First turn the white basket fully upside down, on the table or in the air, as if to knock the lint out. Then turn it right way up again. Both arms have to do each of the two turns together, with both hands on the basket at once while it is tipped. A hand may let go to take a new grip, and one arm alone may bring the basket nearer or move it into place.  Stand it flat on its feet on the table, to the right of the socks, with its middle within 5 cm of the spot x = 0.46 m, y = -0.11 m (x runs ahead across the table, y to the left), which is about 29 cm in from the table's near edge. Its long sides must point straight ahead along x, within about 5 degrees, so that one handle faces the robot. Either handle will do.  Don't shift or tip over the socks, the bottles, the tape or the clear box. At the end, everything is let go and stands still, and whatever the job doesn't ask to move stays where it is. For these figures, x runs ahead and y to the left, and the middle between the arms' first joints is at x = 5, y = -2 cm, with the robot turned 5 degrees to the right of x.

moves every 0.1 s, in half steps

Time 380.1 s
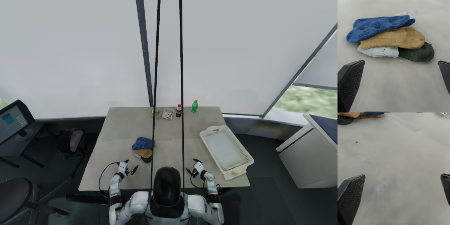C547 R542745347438536570570485570082e569730270 L440745348545529584589495454081e437730267

R508480506500504500500
R517460513498506498500
R536424528496514498500
R550402537494518500500
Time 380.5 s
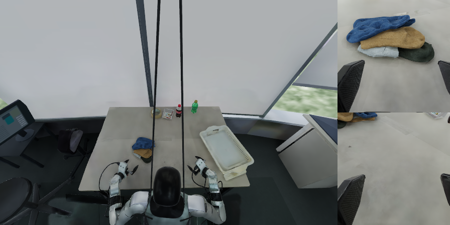C547 R545740350441538571572484568082e572728272 L440745348545529584589495454081e437730267

R573416550490528501500
R589438561488534499500
R606472570486542499500
R614496574482544497500
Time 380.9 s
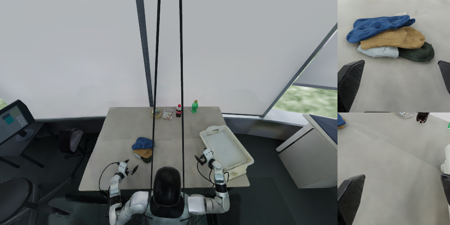C547 R561726362458543580584486552082e577720284 L440745348545529584589495454081e437730267

R608510570482542497500
R606514566484540495500
R581514548488530495500
R562510533492522494500
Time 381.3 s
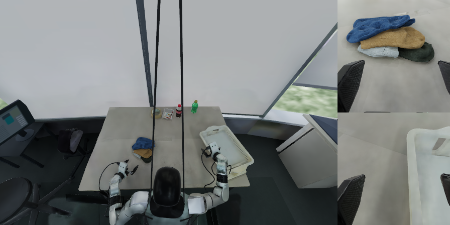C547 R575728372473550582592489537082e577715293 L440745348545529584589495454081e437730267

R535504516496512494500
R520496507500506496500
R510492501
R508488504
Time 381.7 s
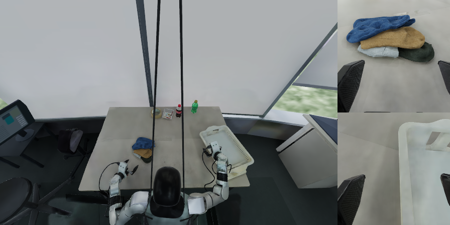C547 R578730374477553582594488533082e577714295 L440745348545529584589495454081e437730267

R508488502
R508490502
R506488502
R506488502
R506488502
R506488502
R506488502
R506490504
R504492502
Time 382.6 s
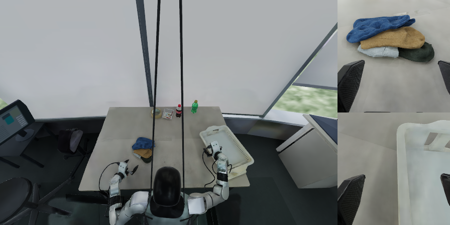C547 R579729374478552582594487533082e577714295 L440745348545529584589495454081e437730267

R502494502
R502496502
R502496502
R502496502
R502496502
R502496502
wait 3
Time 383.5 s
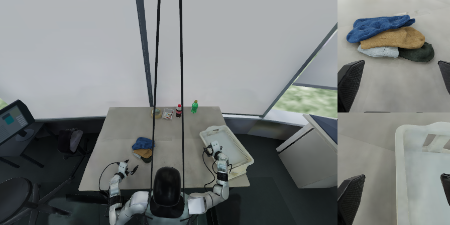C547 R579728374479552583594487532082e577714295 L440745348545529584589495454081e437730267

hold
R507524488488502497494
R517548477475502491494
R524572467461504488489
R528586462455506486491
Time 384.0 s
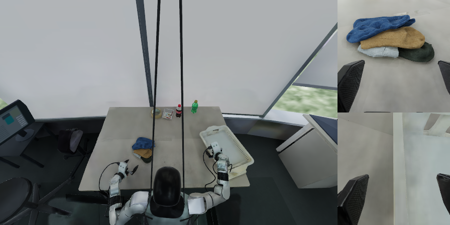C547 R582735370483564575594486533072e578712295 L440745348545529584589495454081e437730267

R522570469463504488492
R519556473473504491500
R511530483486502495460
R506514492492502498460
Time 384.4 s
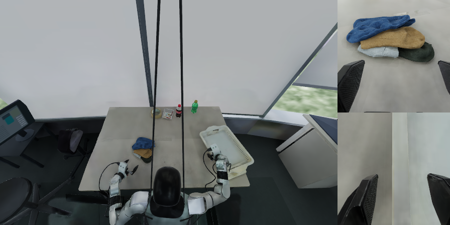C547 R585743367488574566593486533043e578712295 L440745348545529584589495454081e437730267

R502510496496502500460
R502506498498502500467
R500504498498500500479
R500504498498500500486
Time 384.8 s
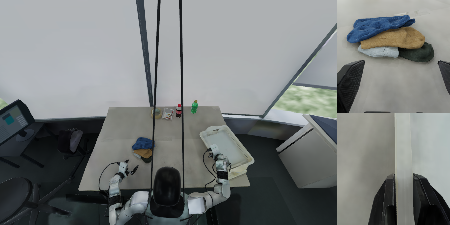C547 R585743366488575565593486533015e578711296 L440745348545529584589495454081e437730267

R500504498498500500486
R502504498498500500486
R478500507498502500490
R455494514498504500490
R409492529500508500490
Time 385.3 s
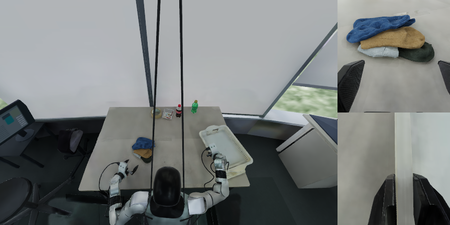C547 R581743368490575565594486530015e576713299 L440745348545529584589495454081e437730267

R376492539500510500490
R358492542500512500490
R360492540500512498490
R363496531500514496490
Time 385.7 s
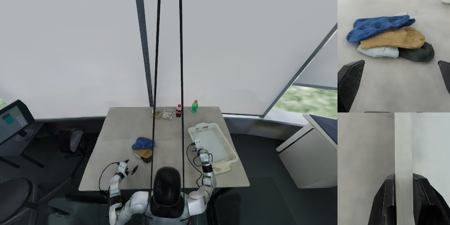C547 R555743376493575565596487524015e563719310 L440745348545529584589495454081e437730267

R361500524498514496490
R360496512498514498490
R350496504500510500490
R344494498500510502490
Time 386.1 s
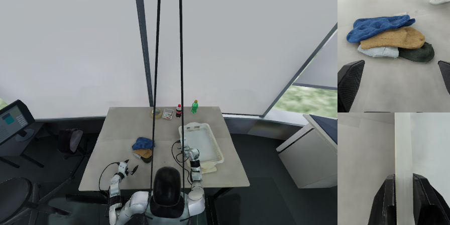C547 R531743379501576565598486516015e545720318 L440745348545529584589495454081e437730267

R350492496502512500490
R356494498502514498490
R360496498502514496490e406472497
R378500495504512496490e428468496
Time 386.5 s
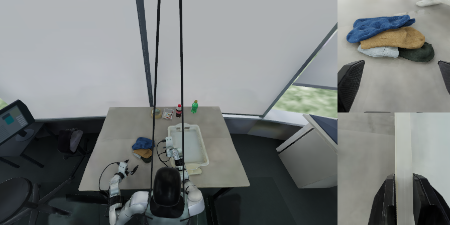C547 R506743378506577564599486507015e525718318 L440745348545529584589495454081e437730267

R389506488504510498490
R411504487
R435506487502500498490
R461506490500498498540
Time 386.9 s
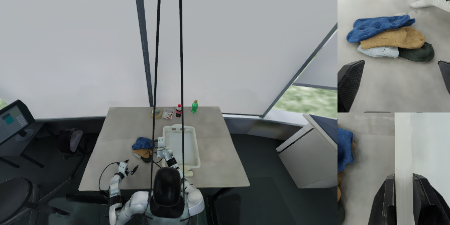C547 R494744377510576565599486500019e518714318 L440745348545529584589495454081e437730267

R473504491500496498540
R479500491502494498540
R484492497504494498523
R484492497504494498509
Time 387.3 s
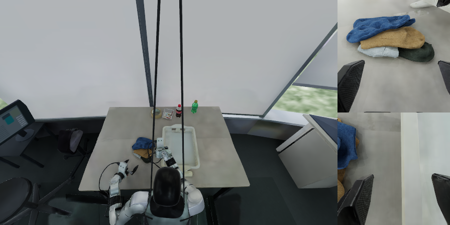C547 R493745377510577564599486501063e517714317 L440745348545529584589495454081e437730267

R484492495504494498500
R484492495504494498500
R484492495504494498500
R484492497504494498500
R484460507512490505508 L508486508498498500500
R483430519519486515508 L517474515494496500500
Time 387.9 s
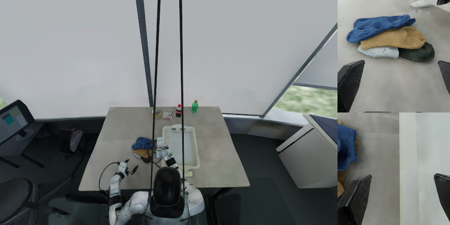C547 R493742378509575566599487501069e518713318 L441744348544530584589495455081e436730268

R494402538527484523514 L540446532490490499500
R503394550529482524510 L557426547486486499500
R544426544523488517506 L575422556480484497500
R580462534514494507500 L581434558472482498500
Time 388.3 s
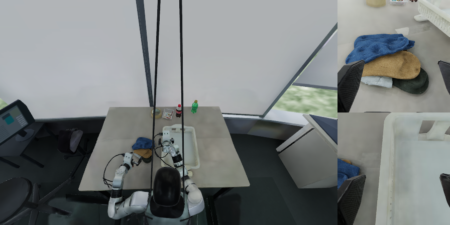C547 R499729387499566576600498503081e524711322 L448732357537534586592494462081e432728276

R603486520508496504500 L589468561466478498500
R607492514506496502500 L597502561462478502500
R610494506502494502500 L602526563458480502500
R606494500500490502500 L600530565458480506500e585478622
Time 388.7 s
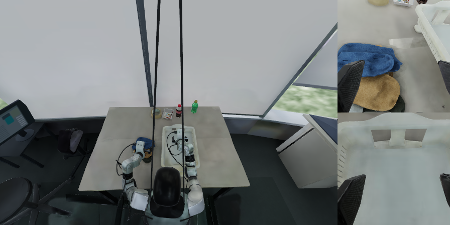C547 R528728391503563578600498498081e541713322 L467724373524548584597486481081e444728307

R606500490494488508500 L598530569460480508500e575460594
R609506484491490515500 L600528573462478506500
R589514475485488519500 L596520571468480504500
R589516473483490521500 L584518566472480506500
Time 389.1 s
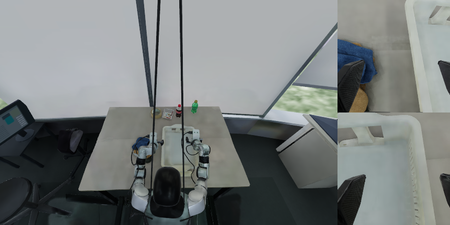C547 R549728389498566575600504498081e556710319 L483727384516563576598484493081e458721321

R551522475483488517500 L551516551480480507500
R529520480487490513500 L536508536486486505500
R504514492492492508500 L517502519494494504500
R498504498 L515494509
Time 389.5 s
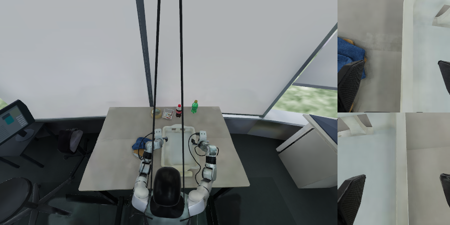C547 R559730386489571570599514501081e564706316 L489731391506572569599486505081e466714326

R490504501 L510488505
R490500501 L512484503
R490498501 L512482503504504502500
R492498500 L512482503506502502500
R490498501 L512482503506504502500
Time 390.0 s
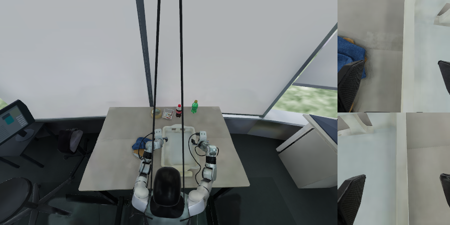C547 R559731386489571569599514501081e564706316 L489731391506573569599487506081e466714327

R490500501 L512482503506504502500
R490498501 L510484503504504502500
R490498501 L510484503504502502500
R490500501 L510484503504502502500
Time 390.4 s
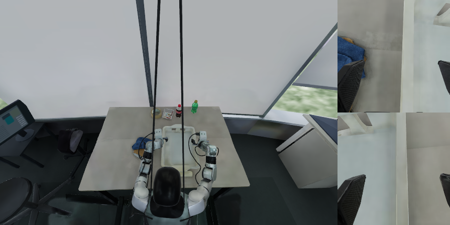C547 R559731386489571569599514501081e564706316 L489731391506573568599486506081e466714326

R490500501 L510482503506502502500
R490500501 L510482503506504502500
R490500501 L510482503506504502500
R490498501 L510482503506504502500
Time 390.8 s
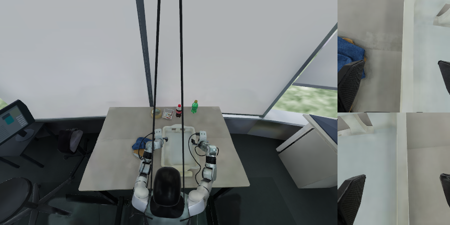C547 R558731386489571569599514502081e564706316 L489731391506572569599486506081e466714326

R492500500 L510482503504504504500
R494500500 L510484503504504504500
R494500500 L508484502504504504500
R494498500 L510484501506504502500
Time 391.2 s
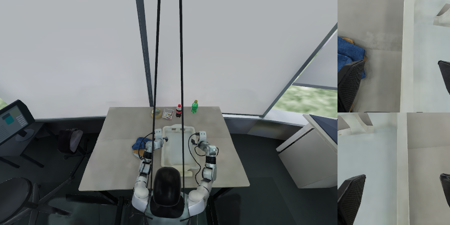C547 R558731386489571569599514502081e564706316 L489731391506573569599487506081e466714327

R494498500 L510484503506504502500
R494500500 L510484503506502502500
R494498500 L510484503
R494498500 L508484504
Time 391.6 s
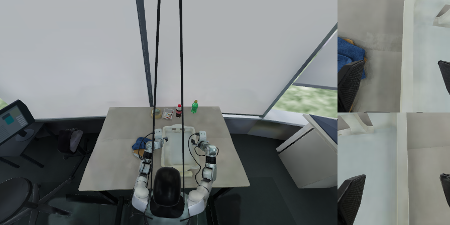C547 R558731386489571569599513502081e564706316 L489731391506572569599487506081e466714327

R494500500 L510484501
R494500500 L510484501
R493524488486498499492 L516510493490506501490
R493550476474498499492 L523536483478510501490
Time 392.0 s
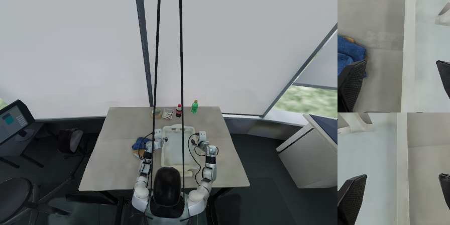C547 R558732385489574567599513502076e564706317 L489733391505575566599488506075e466714327

R492574462462498500484 L527560473464514500484
R492584456456496498488 L532564468462516498488
R492568464462496498488 L529550474468514500489
R496556472470498498494 L523538481476512501495
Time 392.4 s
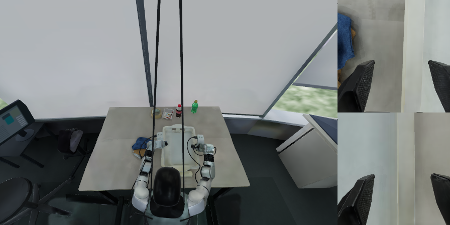C547 R557744378488586549599514500059e562705318 L492745386510588547599487503058e468712328

R499532484484500499460 L514514493490508503460
R500516492492500498460 L510500499498504502460
R498504498498498498460 L510488503504504502460
R496502498498498498475 L510486503504504502476
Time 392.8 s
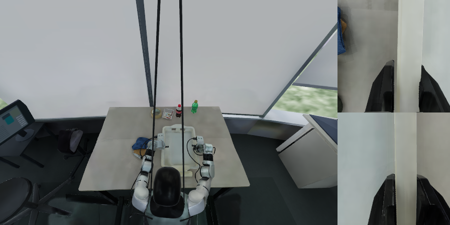C547 R556747377487589544599515500015e561705319 L494748384512589543599485502014e469710328

R498500500500500498486 L504486504504502504486
R498500500500500498486 L504486504504502504486
R498500500500500500486 L502486506504502504486
R500482508504500500490 L505466514510502503490
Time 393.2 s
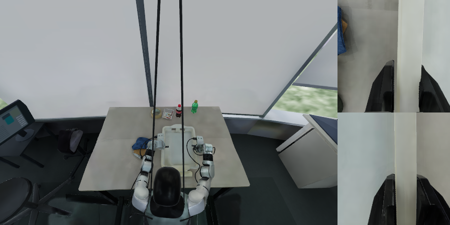C547 R556747377488589544599514500015e561704319 L494748384512590543599486502014e469710328

R501462516508500500490 L505446522514502503490
R502432532520500497490 L506416538524502503490
R504410546530500496490 L507394550534502502490
R503398560540500496490e508464500 L507384562544502500490
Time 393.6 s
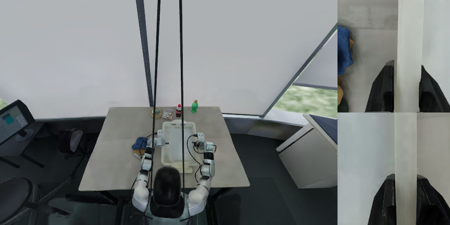C547 R557737382489584553599513501015e561701320 L494737390513584552599485500014e469705329

R502390570550500495490e506466500 L508376574554502499490
R502380580560500495490 L504362582564502499490
R496372582566500494490 L501356584570500498490
R496358578572500492490 L498342578574500496490
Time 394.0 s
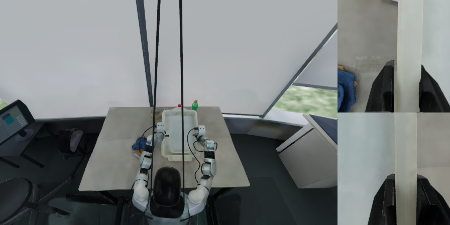C547 R557719395490563577599509505015e561697320 L494718402515563576598483495014e468700330

R498350572574502492490 L500332570578500496490
R493336558576500492490 L497322556578500496490
R493330548576502494490 L494314544580500496490
R490326531576502494490 L491310527580500498490
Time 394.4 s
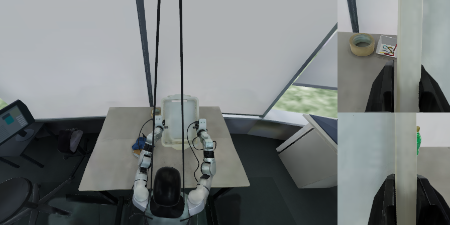C547 R555695405492528596600502508015e560696320 L492695412516527595598482488014e467697330

R487324519576502494490 L489306513580498496490
R486320499578502494490 L490304493580500496490
R485322487576502494490 L487306481580500496490
R480324469576500494490 L484310461580500496490
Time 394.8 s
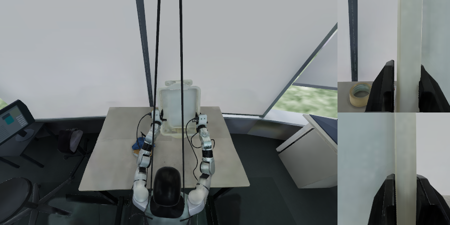C547 R552669407492488599600494507015e559695321 L489668413516487598597485482014e466694330

R480326455576502494490 L483312447580498496490
R481334437576502496490 L482318429580500496490
R480338425576502496490 L481324417580500496490
R477350411576500496490 L481336401580500496490
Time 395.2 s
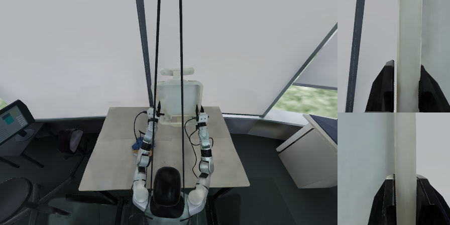C547 R548646400491454588599489505015e558693322 L486646405514452586597489478014e465692330

R477354399576500496490 L478344389580498496490
R476370387576500496490 L479360375578500496490
R477378377576502496490 L479368365578500496490
R477394369576502496490 L480386357578500496490
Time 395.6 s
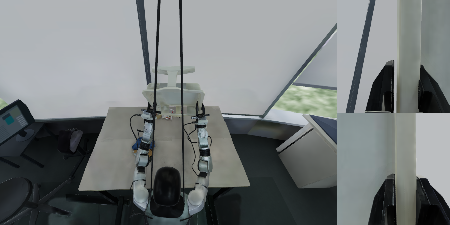C547 R543624384487422561599484500015e556692323 L481624389511420559597495475014e464690329

R479406363574502496490 L482398353576500496490
R480426359572500496490 L482418347576500496490
R482440357572500496490e482490505 L484432345574500496490
R482456353572500496490e484492505 L485450343574500496490e512484497
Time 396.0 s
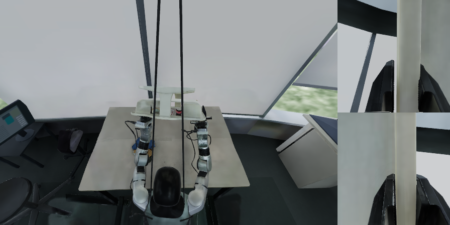C547 R538609358483403518598481491015e554689323 L476610362507401515597503475014e464687329

R484466353570500498490 L485462341574500496490e514482497
R486484361566500496490 L488478348572498496490
R487496369564500499490 L492490354568498496490
R490506394552500497490 L496502380556498497490
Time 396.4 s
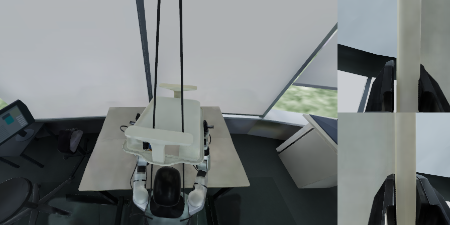C547 R535606333479405478597483484015e552687323 L472607338503403475597509478014e466685329

R493510414544500500490 L499508402546500498490
R499508444528500500490 L504506430532500500490
R502506462520498501490 L507504450524500501490
R503502486508498502490 L510498471514500503490
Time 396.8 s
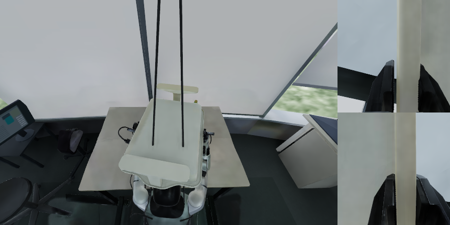C547 R533608323477411461597484481015e552686323 L471609328501409458597511479014e466684329

R506498498 L511496483508498504490
R504496506 L510494493
R504496508 L510494495
R504496508 L510492497
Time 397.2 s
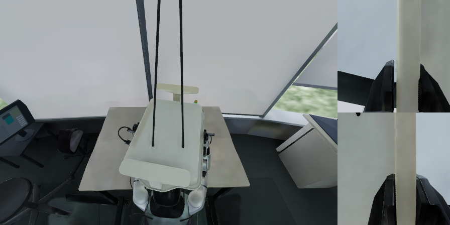C547 R534608321477412458597484481015e552686323 L471610326502411455597512480014e466684328

R504496508 L510492497
R504496508 L510492497
R502496508 L510494495
R502496506 L510494495
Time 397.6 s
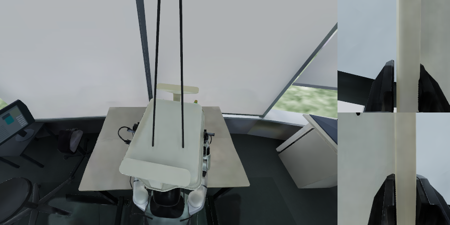C547 R534608321477412459597484481015e552686323 L471610326502411455597512481014e466684328

R502496506 L510494495
R504496508 L510494495
R502496508 L510494495
R502496506 L510494495
R502496506 L510494495
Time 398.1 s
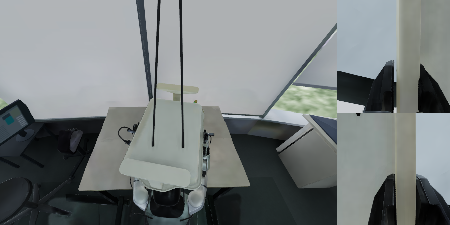C547 R534608321478412458597484481015e552686323 L471609326502411455597512481014e466684328

R502496506 L512494495
R504496506 L512494495
R504498506 L510494497
R502498506 L510494497
R505494518490500505490 L511490509494500504490
R506492532484500505490 L511488521486500505490
R507486564468500506490 L515482553472500506490
R513484589456498506490 L520480575460500508490
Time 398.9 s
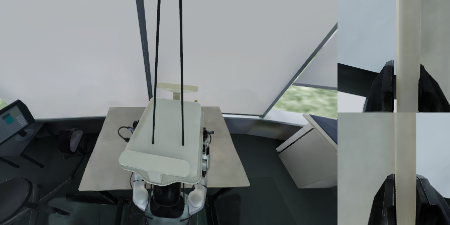C547 R533607325478409464597484481015e552686323 L471608330502408462597511480014e466684329

R519490625440498509490 L524482609444500509490
R520498645430498510490 L527490631434500510490
R524514657424498510490 L530504643430500510490
R525526661422498510490 L532516646428500510490
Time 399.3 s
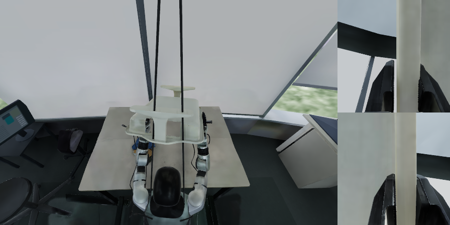C547 R536607351482402506598481489015e552689324 L474608356506400505597505476015e464687329

R524544657422498510490 L532536642428500510490
R526556649424498508490 L531546637430500510490
R528576643424498508490 L533564628430500508490
R529586635426498508490 L535574622430500508490
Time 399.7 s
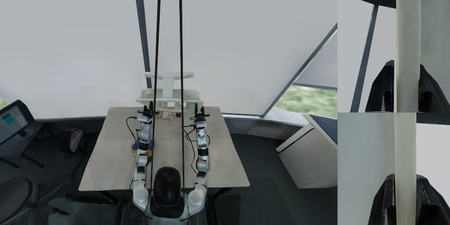C547 R540619378486415551598482498015e553691324 L478620382510413549597498476015e464690330

R529602621428498508490 L534588610430500508490
R528610611428500508490 L534596602432500508490
R527622595430500508490 L533608588432500506490
R527626585430500508490 L532614578432500506490
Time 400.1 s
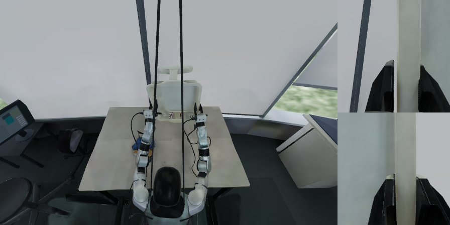C547 R544638396488441580599487505015e555694323 L481638400512439579597492479015e464693330

R526636569430500506490 L531626562432500506490
R525640555430500506490 L531628550434500506490
R524648537430500506490 L530636534432502506490
R521646525432500506490 L527634523434502506490
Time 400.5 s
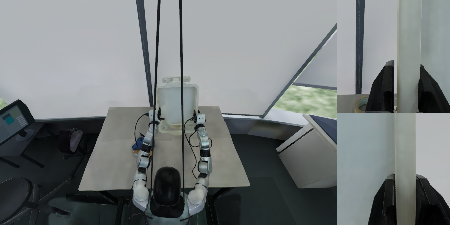C547 R548666407490483598599494509015e556695322 L485665411513481597598486485014e465696330

R518650507432500506490 L526640505432502506490e516516501
R518646493432500506490 L524636493434502506490e518512501
R513646475432500506490 L517634475434500506490
R510638465434500506490e500510500 L514626463436502505490
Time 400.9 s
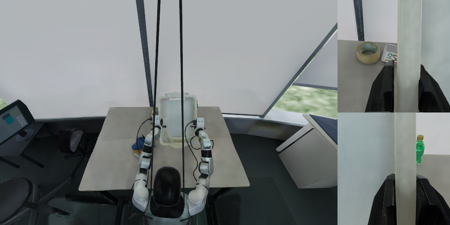C547 R552695406490527596600501510015e558697321 L488694411513526596598484491014e467700330

R509636447434500506490e502512498 L513624447434502506490
R507630438434500506490 L515620437434502506490
R504614430438498505490 L514606429440502503490
R502604428442500505490 L508594427444502505490
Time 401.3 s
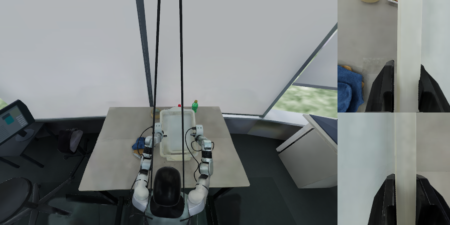C547 R553724393489569572599509507015e558699321 L490723399512568572599484499014e469705329

R498592432450500505490 L504580434452502505490
R499584438456500504490 L505572440458502504490
R497580448466498504490 L505568448468502502490
R496576456472498504490 L502564458474500503490
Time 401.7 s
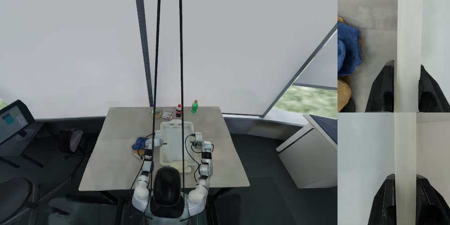C547 R553741381488586550599512503015e559702321 L490741387511586550599486503014e470710328

R496560470482498503490 L502546472486500503490
R497544482490500503490 L503530484492500502490
R498524492 L502508498
R496512498 L502498502
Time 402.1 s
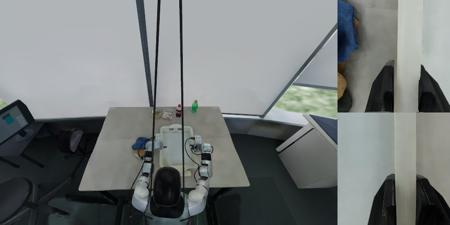C547 R553747378487589545599513503015e559705320 L490747384510589544599486504014e470714327

R496512498498498500540 L504498502502502502540
R498512498498500500540 L502496502502502502540
R498510496498498500540 L504494502502504504540
R494502500502498500523 L508486506504504504521
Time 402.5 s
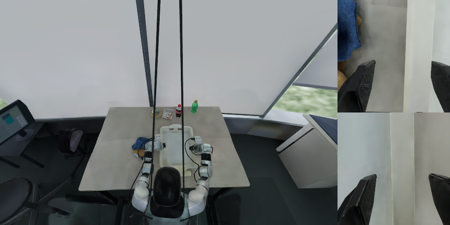C547 R554748377488589543599513502056e559706320 L489749383509590543599487506057e470715326

R494500502502498500509 L508488506504504502507
R496498502e506494498 L508486506506504502500
R494498502 L508484508506504502500
R492498504 L508484506506504504500
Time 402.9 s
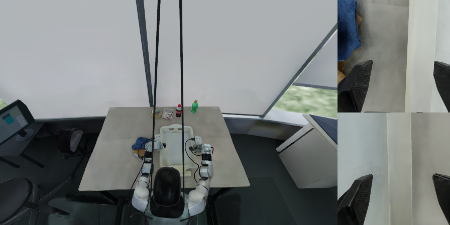C547 R554749377489590543599512501065e560706319 L489749383510590543599487506063e470715326

R490498505 L510484505504504504500
R495472512512498503500 L509460514516504503500
R495448520524498503500 L509438522526504503500
R499424524536498504500 L505408526540506502500
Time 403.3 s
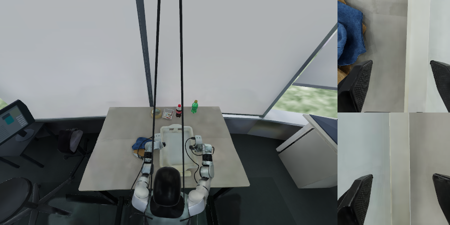C547 R554744379489586549599511502065e561706318 L488744385508586550599488506063e469716326

R501412522542498506500 L503400522544506502500
R515404517546496506500 L489396515548506501500e474510495
R529408510544496506500 L476400507546506504500e460508494
R530428508536496504500 L480418503538508502500
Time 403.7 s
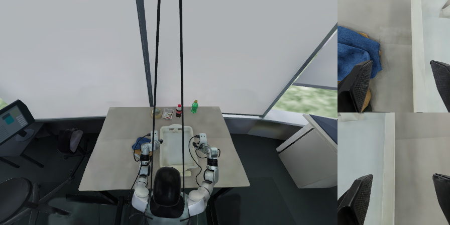C547 R560731381489572568599511505065e567707313 L481730387505572569599488504063e465718325

R521444509530496504500e534488470 L494436500530510500500
R508470506516496503500e523490481 L502462500516508501500
R496486504508496504500 L512476499510508501500
R486498503502496504500 L516484499504508500500
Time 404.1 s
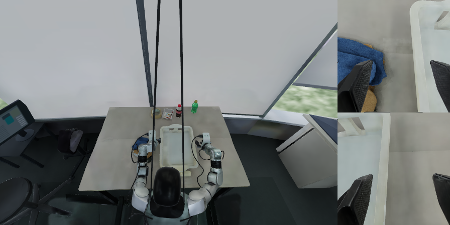C547 R563726382488566574599511506065e571706310 L479726387506566575599488502063e462719324

R492496502 L514484501504506500500
R492496502 L514486501504506500500
R492496502 L512486501504504502500
R494496502 L512486501504504502500
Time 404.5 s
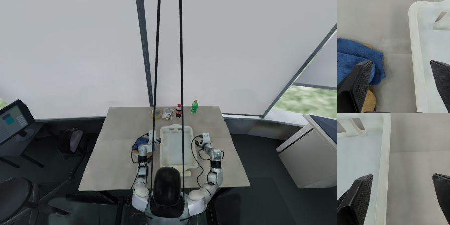C547 R563726382488566574599511506065e571706310 L479726387507566575599488501063e462719324

R494496502 L512486501504504502500
R494496502 L514486501504506500500
R494494502 L514486501504506500500
R494494502 L514486501504504502500
R494496500 L514486501504504502500
R494496500 L512486501504504502500
R494496500 L514486501504506500500
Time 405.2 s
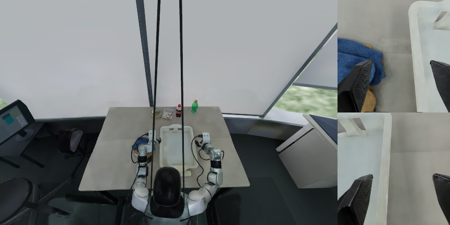C547 R562726382488566574599511507065e571706310 L479726387507566575599488501063e462719324

R496496500 L514486501504506500500
R496496500 L512486501504504502500
R496498500 L512486501504504502500
R496498500 L512486501504504502500
R496496500 L514486501504506502500
R496498500 L514486501504506502500
R496498500 L514486501504504502500
R496498500 L512486501
R496496500 L512486501504504502500
R496498500 L514486501504506500500
L514486501504506500500
L512486501504504502500
L512486501
L512486501
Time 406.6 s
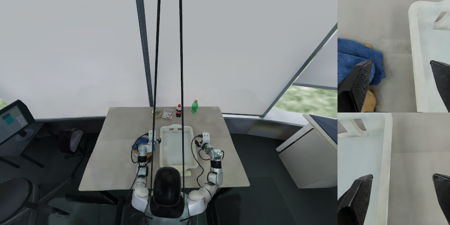C547 R562726382487565575599511507065e571706310 L479726387507566575599488501063e461719324

L514486501504506500500
L514486501504506500500
L512488501
L510488501
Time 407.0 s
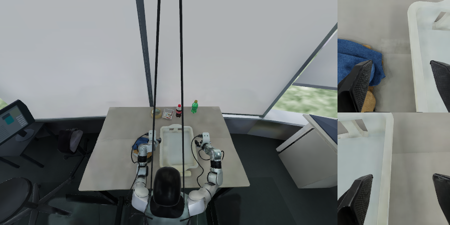C547 R562726382487565575599512507065e571706310 L479725387508566575599488501063e462719324

done
